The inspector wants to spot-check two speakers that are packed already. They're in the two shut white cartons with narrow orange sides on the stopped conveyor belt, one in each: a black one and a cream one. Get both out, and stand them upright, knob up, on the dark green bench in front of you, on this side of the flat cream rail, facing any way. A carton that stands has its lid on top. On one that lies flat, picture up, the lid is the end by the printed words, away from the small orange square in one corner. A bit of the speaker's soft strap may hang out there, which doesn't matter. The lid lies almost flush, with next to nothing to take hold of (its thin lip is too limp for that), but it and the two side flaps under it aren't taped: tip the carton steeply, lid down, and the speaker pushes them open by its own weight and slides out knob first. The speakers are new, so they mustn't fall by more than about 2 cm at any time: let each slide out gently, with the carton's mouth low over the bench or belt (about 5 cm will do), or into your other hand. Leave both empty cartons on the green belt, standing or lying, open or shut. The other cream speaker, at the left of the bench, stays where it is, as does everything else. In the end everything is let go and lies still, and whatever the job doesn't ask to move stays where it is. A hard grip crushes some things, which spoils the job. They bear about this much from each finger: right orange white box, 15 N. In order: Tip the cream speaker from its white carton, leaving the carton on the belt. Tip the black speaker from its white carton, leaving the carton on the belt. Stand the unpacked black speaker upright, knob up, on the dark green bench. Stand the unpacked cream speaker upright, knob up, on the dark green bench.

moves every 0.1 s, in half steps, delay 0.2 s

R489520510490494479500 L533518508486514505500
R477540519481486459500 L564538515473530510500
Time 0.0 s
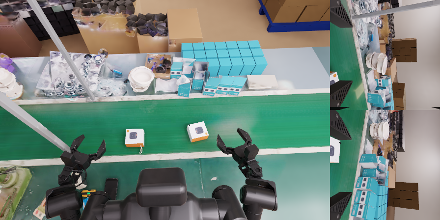C560 R575730355470525592595500531108e575749222 L408732349524524594597502475108e412752217

R462552524473476447500e650442554 L585544522468542515500
R459558525470472444500e660426587 L593552526463544518500
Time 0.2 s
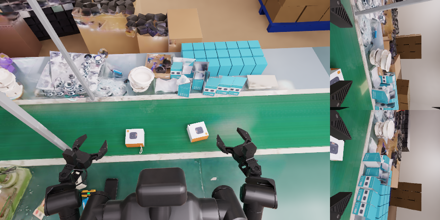C560 R574735357471536589593489535108e584746225 L414736350532534588594503465108e404750222

R459558525470466444500 L587552524464544522500
R461556528472464446500 L578548525468544523500e387418632
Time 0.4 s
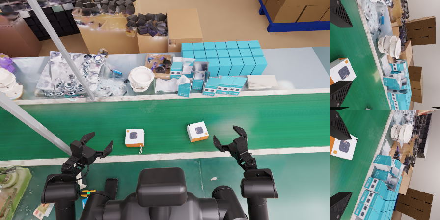C560 R571739359472547583588479542108e595741230 L421740352541545580589502454108e394747229

R466552529473466450500 L564548523472540522500e408406622
R469548526474466455500 L550548522474536525500
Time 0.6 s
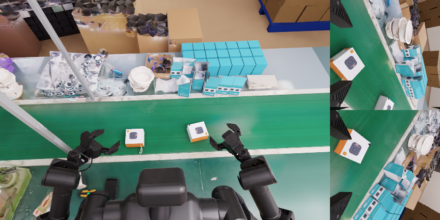C560 R567746361473562574577468555108e610732242 L431746354548558566580502439108e382741242

R478540524478468462500e552368621 L541542518478532522500
R483534521479472468500e531368604 L531536517483528521500
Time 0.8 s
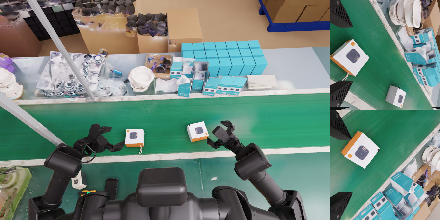C560 R563752363475573563564463568108e619721257 L437751356552568552570502428108e373731255

R491528521482478473500 L525532514485526521500
R493522521485478478500e489468571 L522530513487526522500e504456581
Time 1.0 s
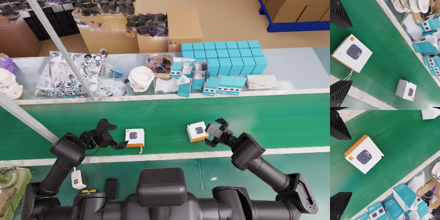C560 R560756365478581554551462577108e623709268 L441755358551575541561501421108e369723265

R489522520484476480500e481494563 L520530513489526522500
R485522519484476482500 L515532514489528522500
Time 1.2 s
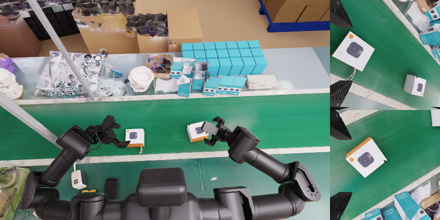C560 R559760366481586547541464583108e623703276 L443758359549581532553501415108e369718274

R477530519482472481500 L515536514488530524500
R475536521478468480500 L513538515487530528500
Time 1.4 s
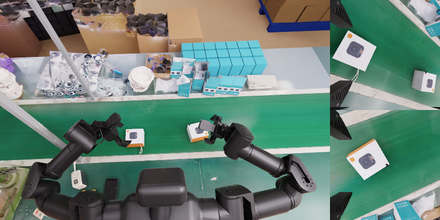C560 R559762368483590540531466589108e622702282 L445762361545586524545502411108e371715282

R470544522470460479500 L511542515488534532500
R469548528466454478500 L506546518492538535500
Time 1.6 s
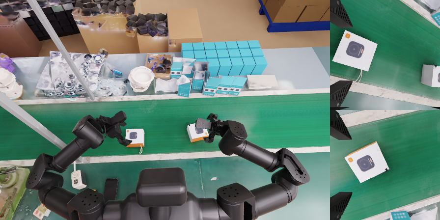C560 R556766370486594531519472594108e619703289 L446765362539591516535501406108e374713289

R472548530468456480500 L502548517492536535500
R475546529469458483500 L498546516492534533500
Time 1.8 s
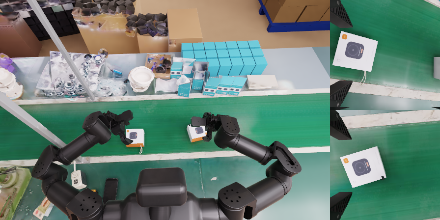C560 R553771371489598517501483599108e614704297 L447770364529595508522501402108e378710297

R487524520484476490500 L498526510495520519500
R498506510 L497508503499504506500
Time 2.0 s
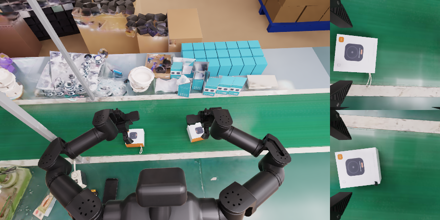C560 R550776374494600504484495599108e608704304 L448774366518598502509501400108e382708304

hold
hold
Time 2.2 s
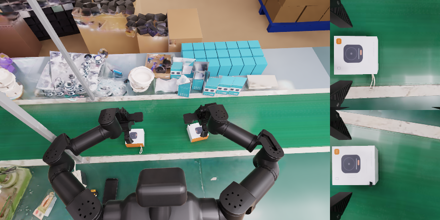C560 R549778375497600499478500597108e605705308 L447777366513599500503500400108e385707307

hold
R500514500501500496500 L502514499501500506500
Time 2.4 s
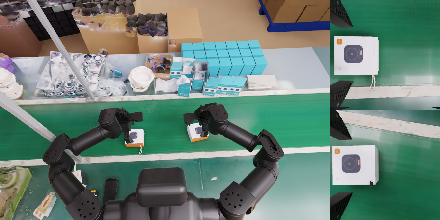C560 R549778375497600499478500597108e605705308 L447777366513599500503500400108e385707307

R499528498501500494500 L505530497500500510500
R495542495502500492500 L508546492499502514500
R497550495500500490500 L503552495500500518500
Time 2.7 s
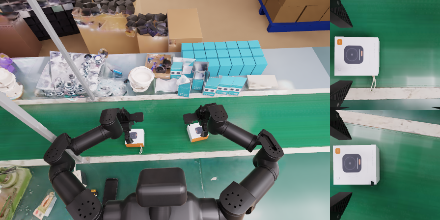C560 R549779376499600500478500597108e604705308 L447778366510600501504500400108e386707308

R495554495501500488500 L503556495498502518500
R497554497503500488500 L502554499498502518500
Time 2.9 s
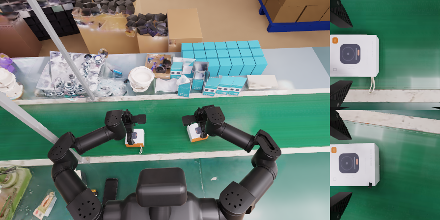C560 R549784376502600501478500598108e603707309 L448783366504600501504500400108e389708310

R499550496500498490500 L496550499500500518500
R503546497500500490500 L497546497498500516500
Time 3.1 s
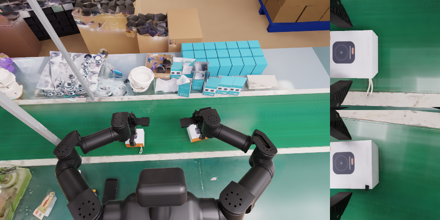C560 R549789376506600502478499598108e601709310 L449789366498600500503500400108e393710312

R502536499502500492500 L494536499499500512500
R501528496501500494500 L494528499500500510500
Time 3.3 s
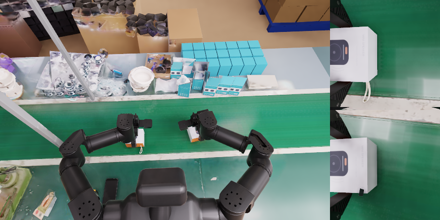C560 R550793375510599502478500597108e599710311 L448793366492600500503500400108e396711314

R500514498 L497516497
R498506500 L499508498
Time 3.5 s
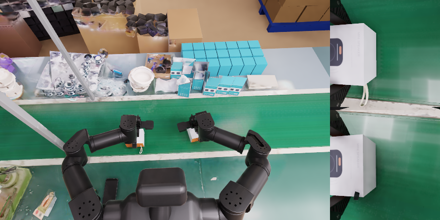C560 R550797375513599503478500597108e598712312 L448797366488599500503500400108e398712315

hold
hold
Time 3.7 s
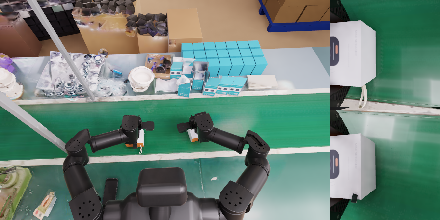C560 R550798375514599503478500598108e597712312 L448798366486599500503500400108e399712316

R496502499
R496502499
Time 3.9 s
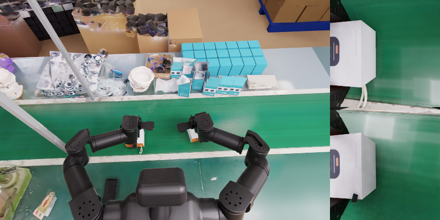C560 R550798375514599503478500598108e597712312 L448798366486599500503500400108e399712316

hold
hold
hold
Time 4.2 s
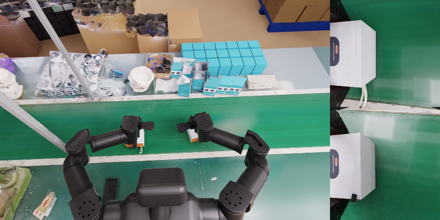C560 R550798375514599503478500598108e597712312 L448798366486599500503500400108e399712316

R500500500500500500495 L500500500500500500495
R500500500500500500495 L500498500500500500495
R500500500500500500495 L500498500500500500492
R500498500500500500492 L500498500500500500492
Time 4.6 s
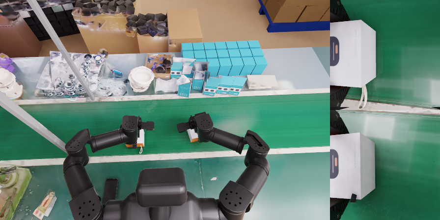C560 R550798375514599503478500598107e597712312 L447798366486599500503500400107e399712316

R500498500500500500492 L500498500500500500492
R500498500500500500492 L500498500500500500492
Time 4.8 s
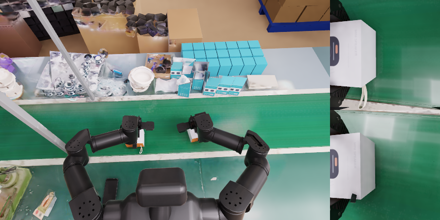C560 R550798375514599503478500598103e597712312 L447798366486599500503500400102e399712316

R500498500500500500492 L500498500500500500492
R500498500498500500492 L500498500500500500495
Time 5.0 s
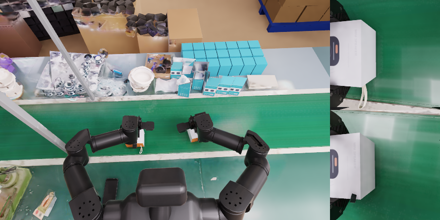C560 R550798375514599503478500598099e597712312 L448798365486599499503500400098e399712316

R498488500500494500495 L499486504500506500495
R494476501500490500495 L499474506502512500506
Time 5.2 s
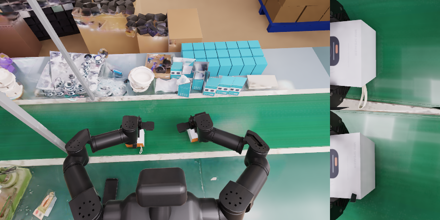C560 R550798375514599503478500598099e597712312 L448798365486599499503500400098e399712316

R486468505503474497506 L494468517503530503500
R479468511507458496500 L491470521503546505500
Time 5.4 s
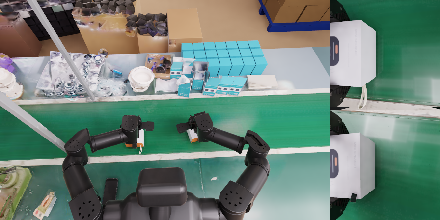C560 R549797375514599503475500597098e598712312 L447796366486599500500500400098e399711316

R471474508507444496500 L485476527507556506500
R469478509507436496500 L485480527506562508500
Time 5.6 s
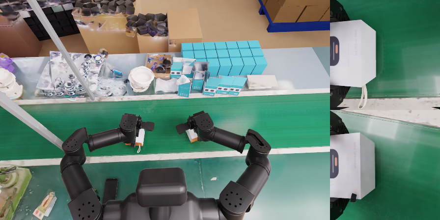C560 R547794375514599506464500593098e598710312 L447794367485599503486501401098e397708315

R467480511510434494500 L483484529506564508500
R468480513510436494500 L482484533506566508500
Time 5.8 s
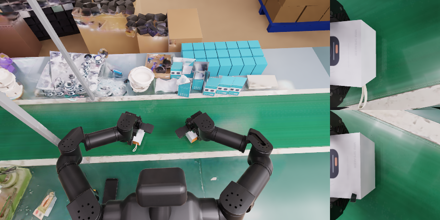C560 R542792375513598513438498579098e600707312 L445791370484598510459503409098e394704315

R467482511508434494500 L480484532506564508500
R468482515510434494500 L483484531506564508500
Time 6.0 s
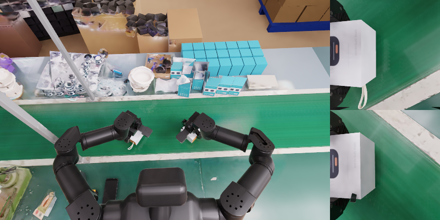C560 R539790376512598518425497566098e600706312 L444790373484598515442503418098e392701314

R464480514510436494500 L483482531506564508500e489486493
R462480512510438494500 L483482531506562508500e491488496
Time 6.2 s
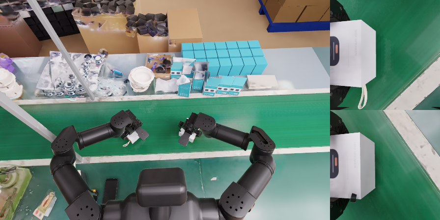C560 R536789377509597523411497545098e600703313 L443789376486597521424503435098e390699313

R469476511518448494500 L490480526517548508500
R477474509526458496500e515500489 L491474521526538510500
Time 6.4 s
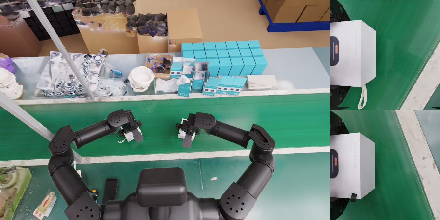C560 R532788377505596528403498522098e599701314 L441787379489596526410502456098e389697312

R486472497540474497500e538514462 L500474500538524513500
R496470493551490502500 L504470493548512513500
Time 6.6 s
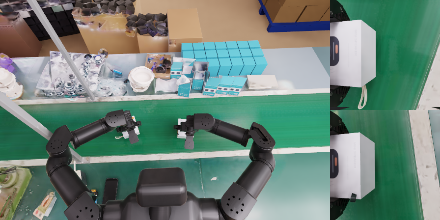C560 R528785379501593536400500504098e600700314 L439785382490593535404501471098e387696311

R495474476552494504500 L514476475549506509500
R498478473551498504500 L513480472551502510500
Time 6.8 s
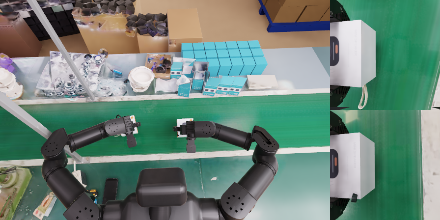C560 R528782380499586552400501497098e603702310 L438781384488585552403500477098e383696307

R501486469547500503500 L514486468547502509500
R501490467547500503500 L512492466545502509500e495560476
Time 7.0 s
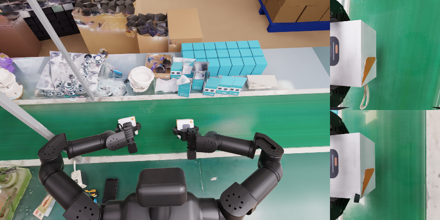C560 R527778379497573569400500495098e608705305 L439777383485571568402500479098e380699304

R504492466547500503500 L508492467545500509500e503564480
R504496466545500502500 L506498464541500508500
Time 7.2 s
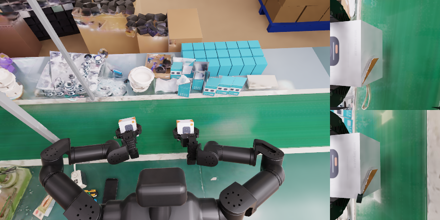C560 R527775377496558581400500495098e610709301 L440774381483556581402500479098e380704302

R505496468541500501500 L509496471537502509500
R502496472539500501500e489554469 L504498476535500508500
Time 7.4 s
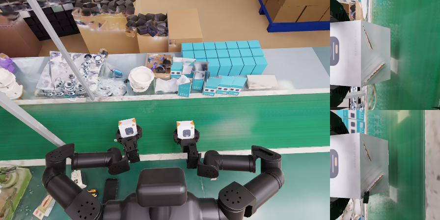C560 R527772375495541591400500495098e610713297 L440772378481540590402500479098e380710300

R502502482520500501500e493536478 L501502486519500505500
R504512493 L500510492e500516490
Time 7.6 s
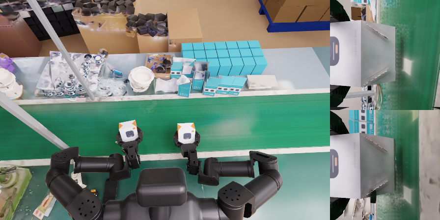C560 R527770372495526596400500495098e610718294 L441770376481525595402500480098e382715300

R501498502 Le498508491
R501496504
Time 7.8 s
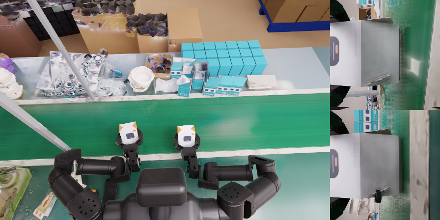C560 R527772370495522597400500495098e609721292 L441771374480521596402500480098e383718299

hold
hold
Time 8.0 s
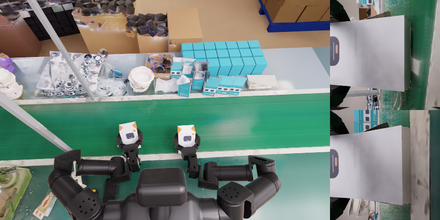C560 R528772370495522598400500495098e609721292 L441771374480521596402500480098e382718298

hold
hold
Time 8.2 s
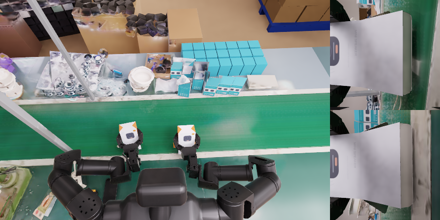C560 R528771371495521598400500495098e609721292 L441771374480521596402500480098e382718298

hold
R498502508492500500500 L498504508490500498500
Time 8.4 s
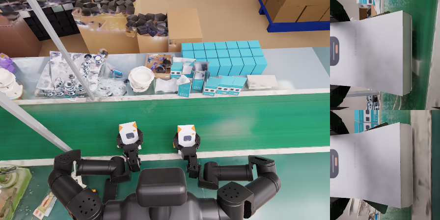C560 R528771371495521598400500495098e609721292 L441771374480521596402500480098e382718298

R499506514484500498500 L496508518481500495500
R499500522480500499500 L494500525479498495500
R500502525476500498500 L496500528477498495500
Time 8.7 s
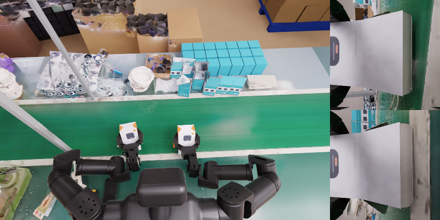C560 R527773371495526596400500495098e609720293 L441773375481527594402500480098e382717299

R499500529478500499500 L495502530475500494500
R499500529478500499500 L495502532475500494500
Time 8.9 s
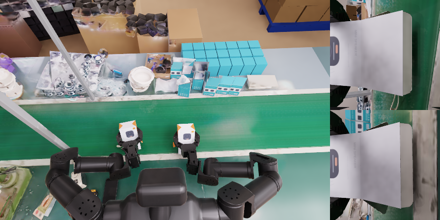C560 R527774373495535594400500495098e610718294 L440774377481536591402500479098e381714299

R499504529476500498500 L494502534475500494500
R499504529478500499500 L494504536475500494500e497480505
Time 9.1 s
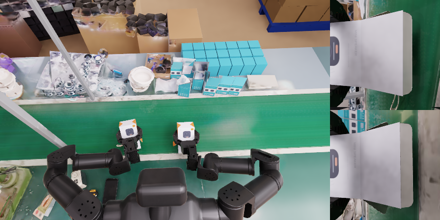C560 R527775376496544590400500495098e610715296 L440776379482546587402499480098e380711300

R500506533478500499500 L489508538475498494500e502484509
R497510532476500498500 L489514538473498492500
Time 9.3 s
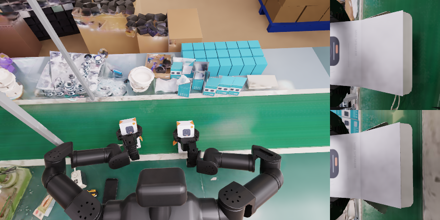C560 R527777378496552585400500495098e610713298 L440777382483556581402499480098e380708301

R496510534476500498500 L491516539473500494500
R496512534474500498500 L490514541473498494500
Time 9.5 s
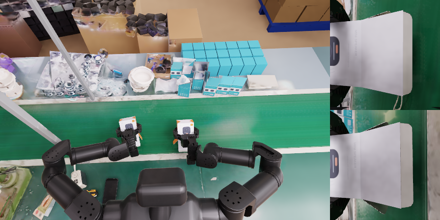C560 R527779380496561579400500495098e609711301 L439780385485565574402500480098e380706302

R500514535472500498500 L490518541471498493500
R498516536474500498500e469494536 L490520541470498495500
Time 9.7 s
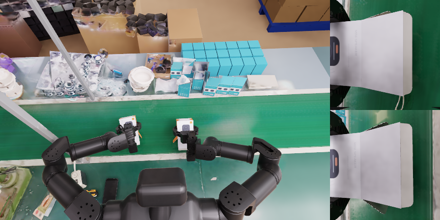C560 R527781383497569573400500495098e607709304 L439783388487574566402500480098e382704304

R499518539474500498500e463498536 L488516542474498496500
R498522536471500499500 L488514542477498495500
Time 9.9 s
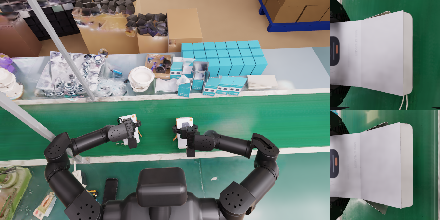C560 R527784386497576565400500495098e604708308 L438786391489581557402500480098e385702308

R499516539476502498500 L486512544482498496500
R499514541480502499500 L485508546486498499500
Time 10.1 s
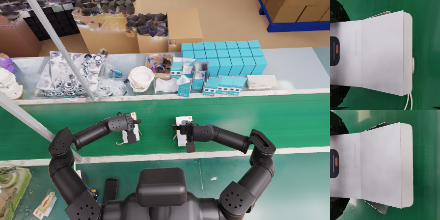C560 R527786389497583556400500495098e600707312 L438788394491587548402500480098e390701312

R497510540484500500500 L484504543488498499500
R501508541486500499500 L483500547492498498500
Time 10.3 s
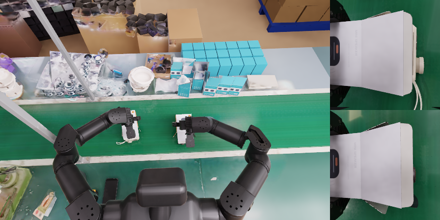C560 R526788392498588548400500495098e595706316 L437790398492590542402500480098e394700316

R500504543488500497500 L479498546494498499500
R502502546492500498500 L478496542
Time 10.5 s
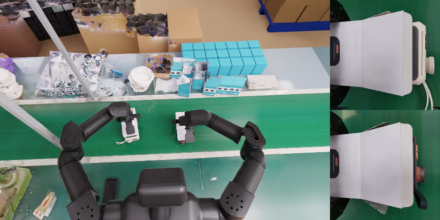C560 R526790396497590543400499495098e590705319 L436790403493592539402500481098e400699319

R506498546494500499500 L470492538498494501500
R512496546494502499500 L466492533496494501500
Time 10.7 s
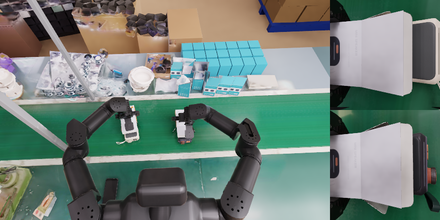C560 R526790401498592539400500495098e585704323 L435790407493593537402501481098e405699322

R525494541496506499500 L455494518496486499500
R537494535496510499500 L437496506498476500500
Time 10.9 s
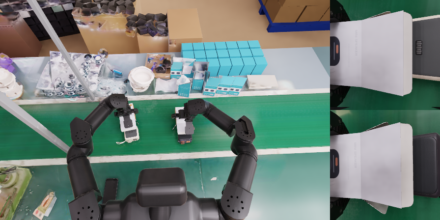C560 R527790405498593537400499495098e580703325 L432790410493593535402500479098e410699324

R559500522494518499500 L427502489497466497500
R568502510494524501500 L423504478497460497500
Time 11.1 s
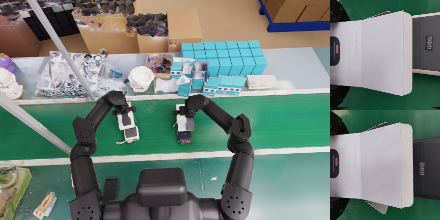C560 R529789409499593536400499498098e577701327 L427789412491594534404500474098e412699324

R580506502494528501500 L420506471497460497500
R586508500494532499500 L425506470495462497500
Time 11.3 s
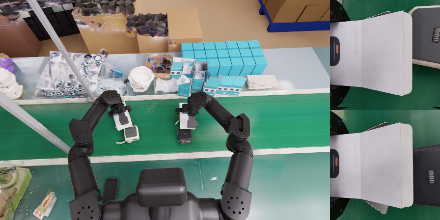C560 R535789411501594534400499505098e576701327 L419789410487594531408501461098e408699323

R585510497494530499500 L425506470495460497500e460522476
R581510496494530501500 L424506472497460497500e463522475
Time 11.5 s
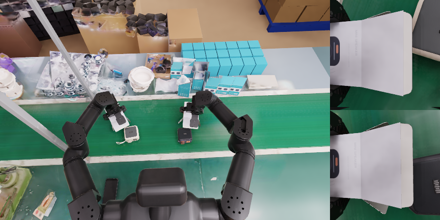C560 R543790412504595532401499515098e579701326 L410790407484595527415501448098e403701320

R571512496496526501500 L436510475497464495500
R558514497496520501500 L444510477497468497500
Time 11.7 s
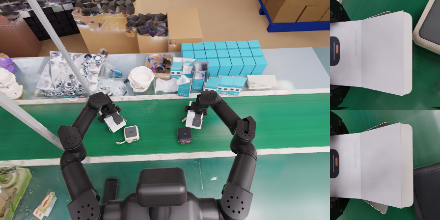C560 R551790411507595529403500526098e581702325 L402790404481595523424500436098e399702318

R536518496496512499500e499516496 L462514485499480498500
R519516496498506500500 L478518491498488500500
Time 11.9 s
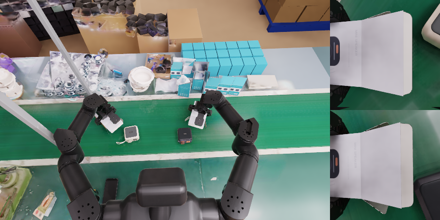C560 R558792411509596527406499535098e583703324 L394792401479596519434500425098e396704316

R499516496 L493514496
R500512498 L498510500
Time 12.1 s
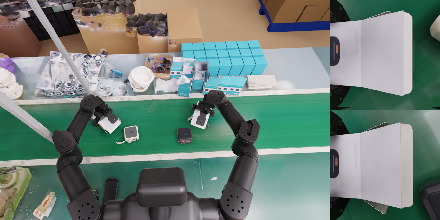C560 R561793412511596526407500538098e583704324 L392793400479596518437500422098e395705315

R499508498 L500506500
R499504496
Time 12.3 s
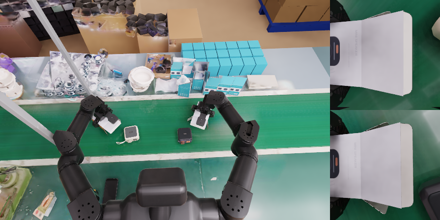C560 R561794412510596526408500538098e582704324 L391794400478596517438500421098e396705315

R501504496
R501502496
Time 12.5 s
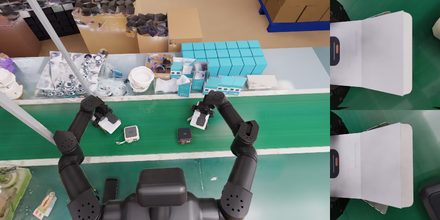C560 R561794412510596526408499538098e582705324 L391795400478596517438500421098e396706316

R501502496
hold
R502502499
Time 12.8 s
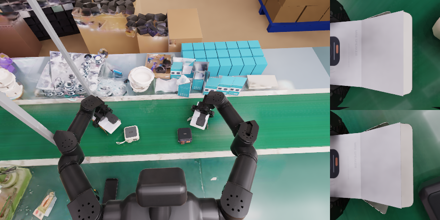C560 R560795411510596526407499538098e582705324 L391795400478596517438500421098e396706316

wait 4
R500500500500500500514 L500500500500500500514
R500500500500500500510 L500500500500500500510
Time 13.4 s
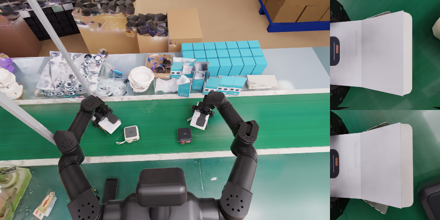C560 R561795411510596526407500538098e582705324 L391795400478596517438500421098e396706316

R499480494500500500509 L505476497500500500508
R496462489500500500505 L510454492
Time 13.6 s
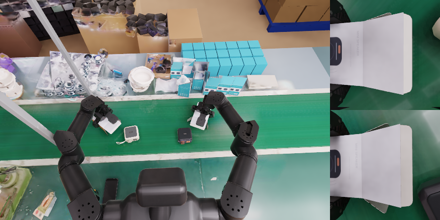C560 R561795411510596526407500538101e582705324 L391795400478596517438500421101e396706316

R494444490 L516434493
R490436489 L521430490
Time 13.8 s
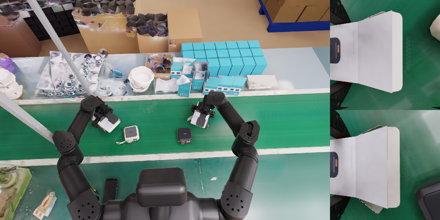C560 R561793410511596525407501538107e584704323 L392792399478596516439499421108e394705315

R485432484502498500500 L530430485506508501500
R481432477502494500500 L536432480507512506500
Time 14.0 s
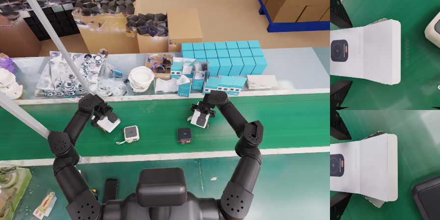C560 R560787408511596525407501538108e587703322 L393786398478596516439499421108e391702313

R467432464501488502500 L555440466512520511500
R458434451500484502500 L571444459515528514500
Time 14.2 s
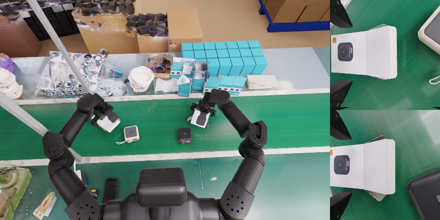C560 R558781406511596525407501537108e591701320 L396779396477596518437500422108e386700309

R445446436500480502500 L587454442519536517500
R437456428500476502500 L597460438523540518500e465510457
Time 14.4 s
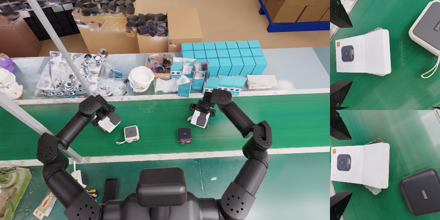C560 R555774401509596525405501532108e595700318 L401773392474593525431500427108e382698305

R432480420500474500500 L606486426525542516500e474524461
R431498418500472500500e516518483 L610506423527544515500
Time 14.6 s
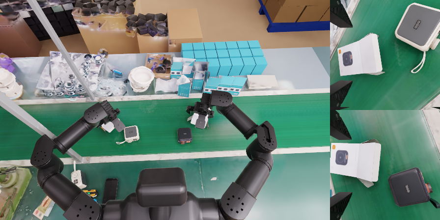C560 R549769394507597525403501525108e598698316 L410768387471589535423500437108e378698301

R433526417498472501500e509526486 L609536419525544514500
R434544421498474501500 L605554420524540512500
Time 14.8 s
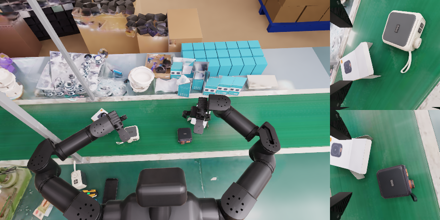C560 R542768386505597525401501515108e600699314 L420767381472583549414501449108e375701297

R445552430498478501500 L592564425521534509500
R451552437498482501500 L581564433517532506500
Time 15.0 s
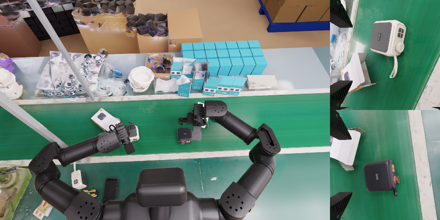C560 R535771378502597525400501506108e601702313 L431770374476575562407501463108e375705296

R472532463498490501500 L543542457507518504500
R487512485 L513520478
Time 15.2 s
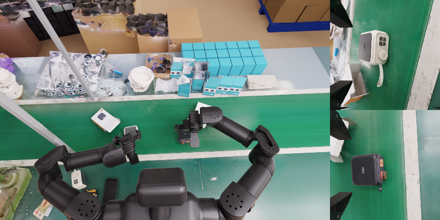C560 R530776371500597525400501498108e601704312 L440776368482568571403501475108e376709295

hold
hold
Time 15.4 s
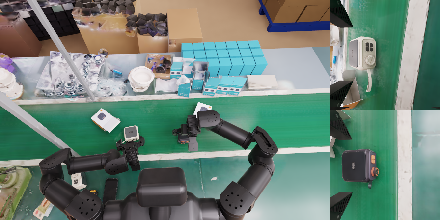C560 R528779368499597524400500495108e600705312 L444780363485567573402500480108e377712295

hold
hold
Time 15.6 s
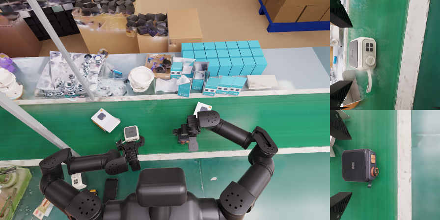C560 R528779368499597524400500495108e600705312 L444780364485567573402500480108e377712295

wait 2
R500516502 L500514510500502500500
R503534503 L499530520500506500500
R504552501 L495542532
R501558502 L491546539
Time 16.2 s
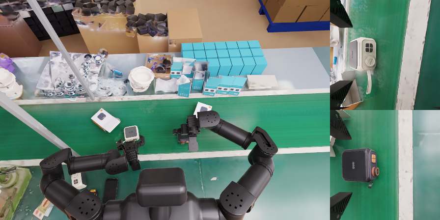C560 R528781369498597524400500495108e600706312 L444781365486567573402501481108e377713295

R499556504 L490544543
R501552506 L490542543
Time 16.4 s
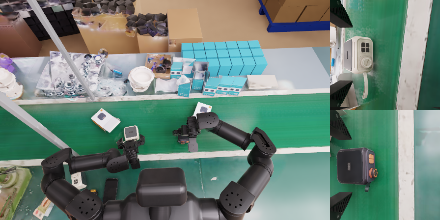C560 R528787369498597524400500495108e599708312 L444787370487567573402501483108e378714296

R501542506 L490534535
R499534504 L492528525
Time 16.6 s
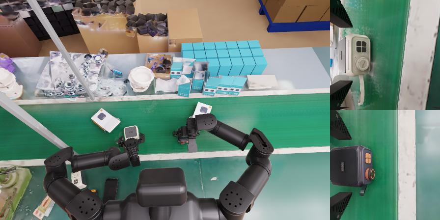C560 R528791370498597524400500495108e598710312 L443790373487567573402500482108e379715297

R498518501 L495516513
R499506498 L497508503
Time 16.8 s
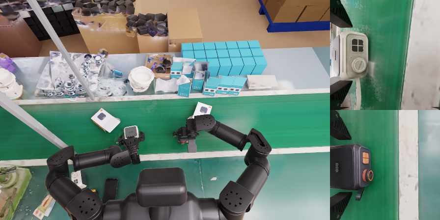C560 R528795371499597524400500495108e597711312 L442793376487567573402500482108e381716298

hold
hold
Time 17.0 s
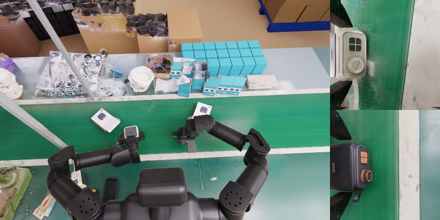C560 R528796371499597524400500495108e597711313 L442794378487567573402500482108e381716299

hold
R499500498500500500470 L500500498500502500470
R499500498500500500470 L500500500500502500470
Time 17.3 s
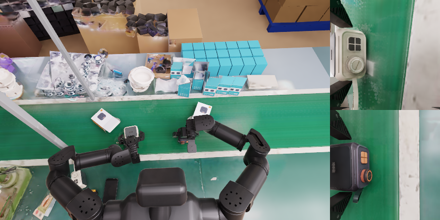C560 R528796371499597524400500495108e597711313 L442794378487567573402500482108e381716299

R500500498500500500475 L500498500500500500475
R500500500500502498487 L500498502500500500488
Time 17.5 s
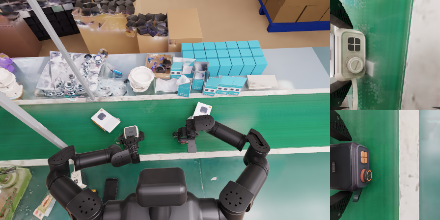C560 R528796371499597524400500495098e597711313 L442794377487567573401500483097e381716298

R500488492498502500490 L502486492498500500490
R498476483496502501490 L504474484497498497490
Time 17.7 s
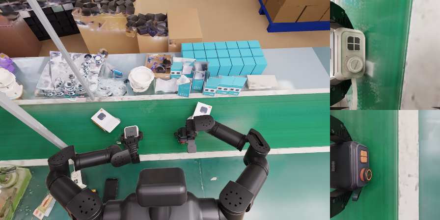C560 R528796371499597524400500495089e597711313 L442794377487567573401500483089e381716298

R498464465482506506490 L511464463484494490490
R495460452471512512490 L513464444473492485490
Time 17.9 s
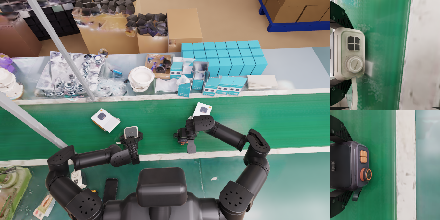C560 R528796369499598522400500496089e597711313 L442794376487568572402500482089e380715298

R494464437459518515490 L521462429462488479490
R494470421449522517490 L522470413453484475490
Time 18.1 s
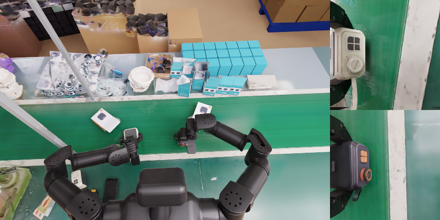C560 R527792363496599513400496499089e598710312 L443791370488575565402502479089e379713297

R493476414443522517490 L523472411451484472490
R494482412441522517490 L522478407449484472490
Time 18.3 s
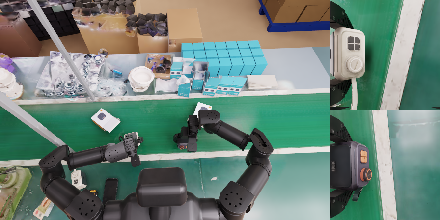C560 R525788353488599491401489509089e599710312 L446788358493589545404507471089e376710296

R494488410441524517490 L521482408449484474490e487502478
R493488408441524517490 L519484408447482473490e489510477
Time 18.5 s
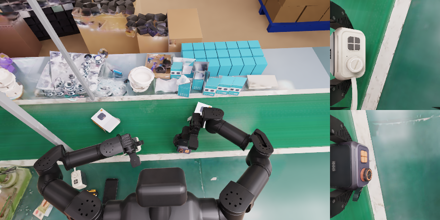C560 R524786346482595475402486517089e599710311 L447787349499595531407510466089e375708295

R493492406439524516490 L520492404445480473490
R492494404438522518490 L518494404446482475490
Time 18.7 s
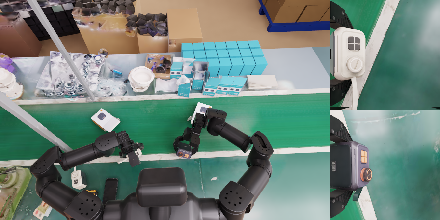C560 R522783333470583453406484531089e600713309 L451785336510599506411512456089e373708292

R494498404439522516490 L519496402447484473490
R494498404439522516490 L519498402445482473490
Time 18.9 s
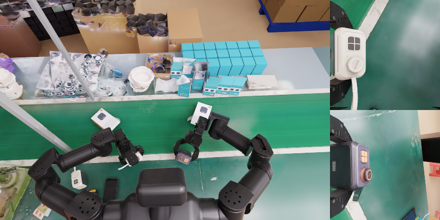C560 R521782326463572442409485540089e601715307 L453785328518598491415511449089e372709290

R492502410443520515490 L517504410448482476490
R495506417447518514490 L515508417454484479490
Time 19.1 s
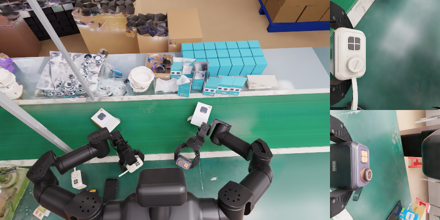C560 R519781316453555431414489550089e602718304 L455784317529592473419508442089e371710287

R497512442463512510490 L509514443468490486490
R500520463478506505490 L504520466481494492490e501524486
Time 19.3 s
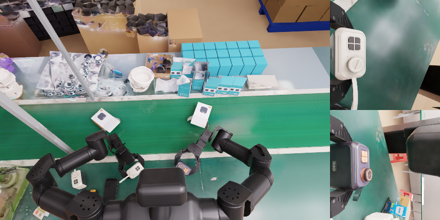C560 R518780306443533425419496559089e603723299 L458784305541580456424503435089e370711285

R497518485491504504490 L504518482491498494490e504522491
R499518494 L504516493
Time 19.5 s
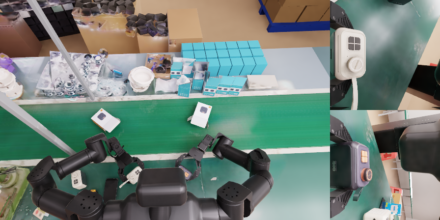C560 R518782302441527424421499561089e603725297 L458786302543576452425501434089e370713283

R500512500e491500510 L502512500
R498508500e492496515 L502510500
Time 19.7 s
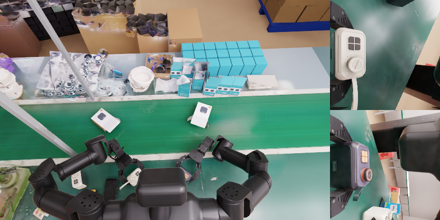C560 R518785301440524424422500562089e602727297 L458788301545574450425500433089e371715283

R500504502 L502508500
L502508500
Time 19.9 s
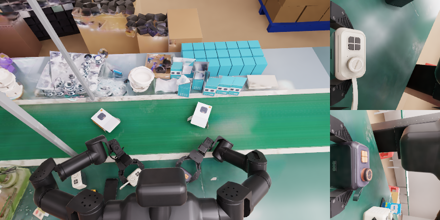C560 R518785301440524424422500562089e601727297 L458788301545574450425500434089e371715283

L501508502
L501508502
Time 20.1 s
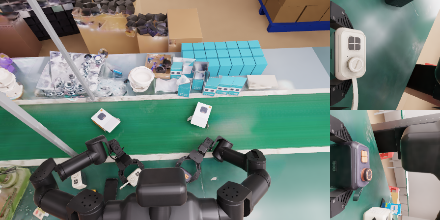C560 R518786301440524424421500562089e601727298 L458788301545574450425500434089e371715283

L502508500
L502508500
L501508502
L501508502
R500502502500500498520 L502506500500498502520
R500502502500500498520 L502506500500498502520
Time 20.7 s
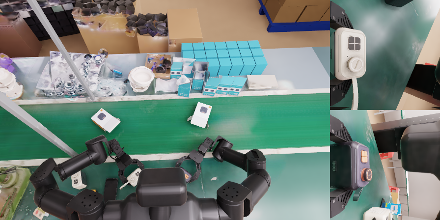C560 R518786301440524424421500562089e601727298 L458788301545574450425500434089e371716283

R504486509500500500516 L500480502500500500516
R511470515500500500508 L498456501500500500507
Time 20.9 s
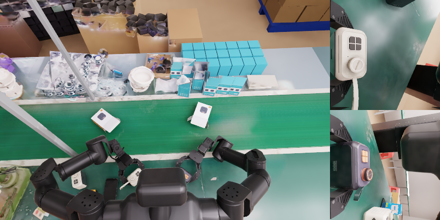C560 R518786301440524424421500562095e601726298 L458789301545574450426500433096e371716283

R517458523 L497436505
R521450525 L497428505
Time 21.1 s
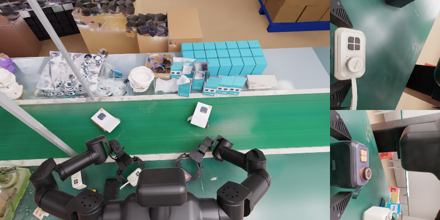C560 R518784302440524424421500562107e601726298 L458787301545574450426500433108e371715283

R521448525 L496426507
R523448526 L497428505
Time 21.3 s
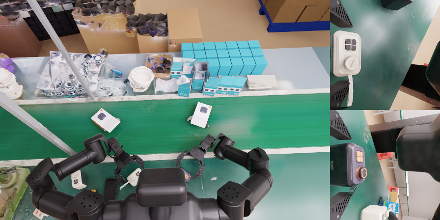C560 R520780304440524424421501562108e603723299 L458780301545574449426499433108e369712282

R519454523e514466509 L497436505
R517460523e512468509 L497442503
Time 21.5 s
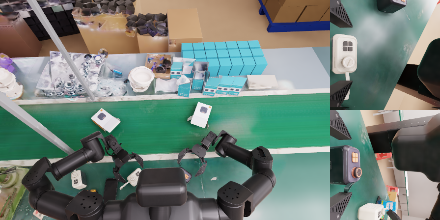C560 R522774306440524424421500562108e605720299 L458773302545574450426499433108e368710281

R512480511 L498466501
R505494503 L498488501
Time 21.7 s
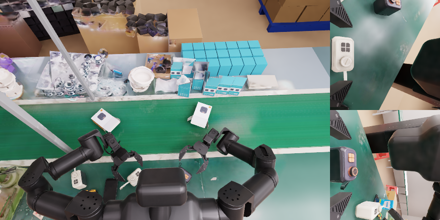C560 R523770309440524424422500562108e607717299 L457767302545574450426500433108e367707281

hold
hold
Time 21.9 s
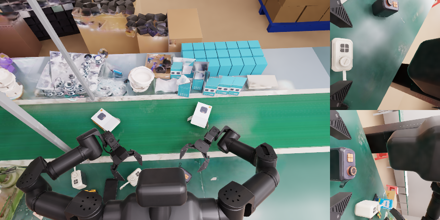C560 R524768310440524424422500562108e607716300 L457764302545574450426500433108e367706280

hold
hold
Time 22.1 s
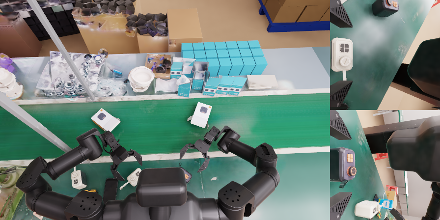C560 R524768310440524424421500562108e607716300 L457764302545574450426500433108e367706280

hold
hold
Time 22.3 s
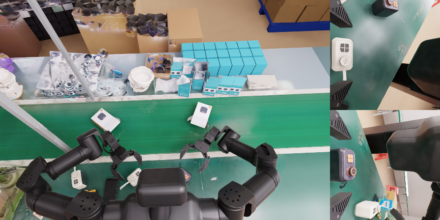C560 R524768310440524424421500562108e607715300 L457764302545574450426500433108e367706280

hold
hold
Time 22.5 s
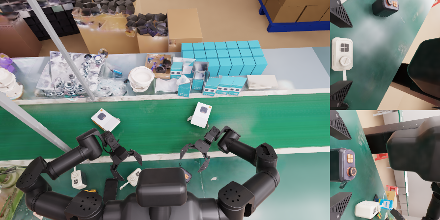C560 R524768310440524424421500562108e607715300 L457764302545574450426500433108e367706280

hold
hold
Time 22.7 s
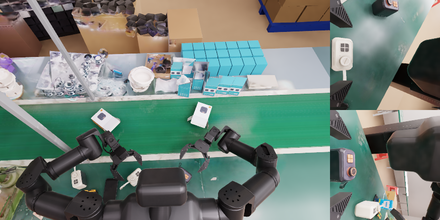C560 R524768310440524424421500562108e607715300 L457764302545574450426500433108e367706280

hold
hold
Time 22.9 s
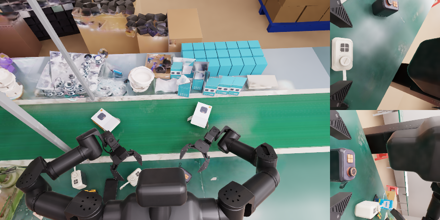C560 R524768310440524424421500562108e607715300 L457764302545574450426500433108e367706280

hold
hold
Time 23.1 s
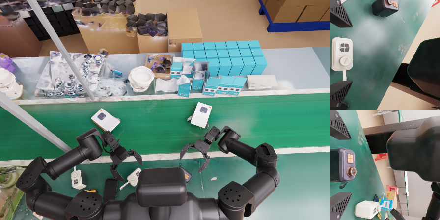C560 R524768310440524424421500562108e607715300 L457764302545574450426500433108e367706280

done
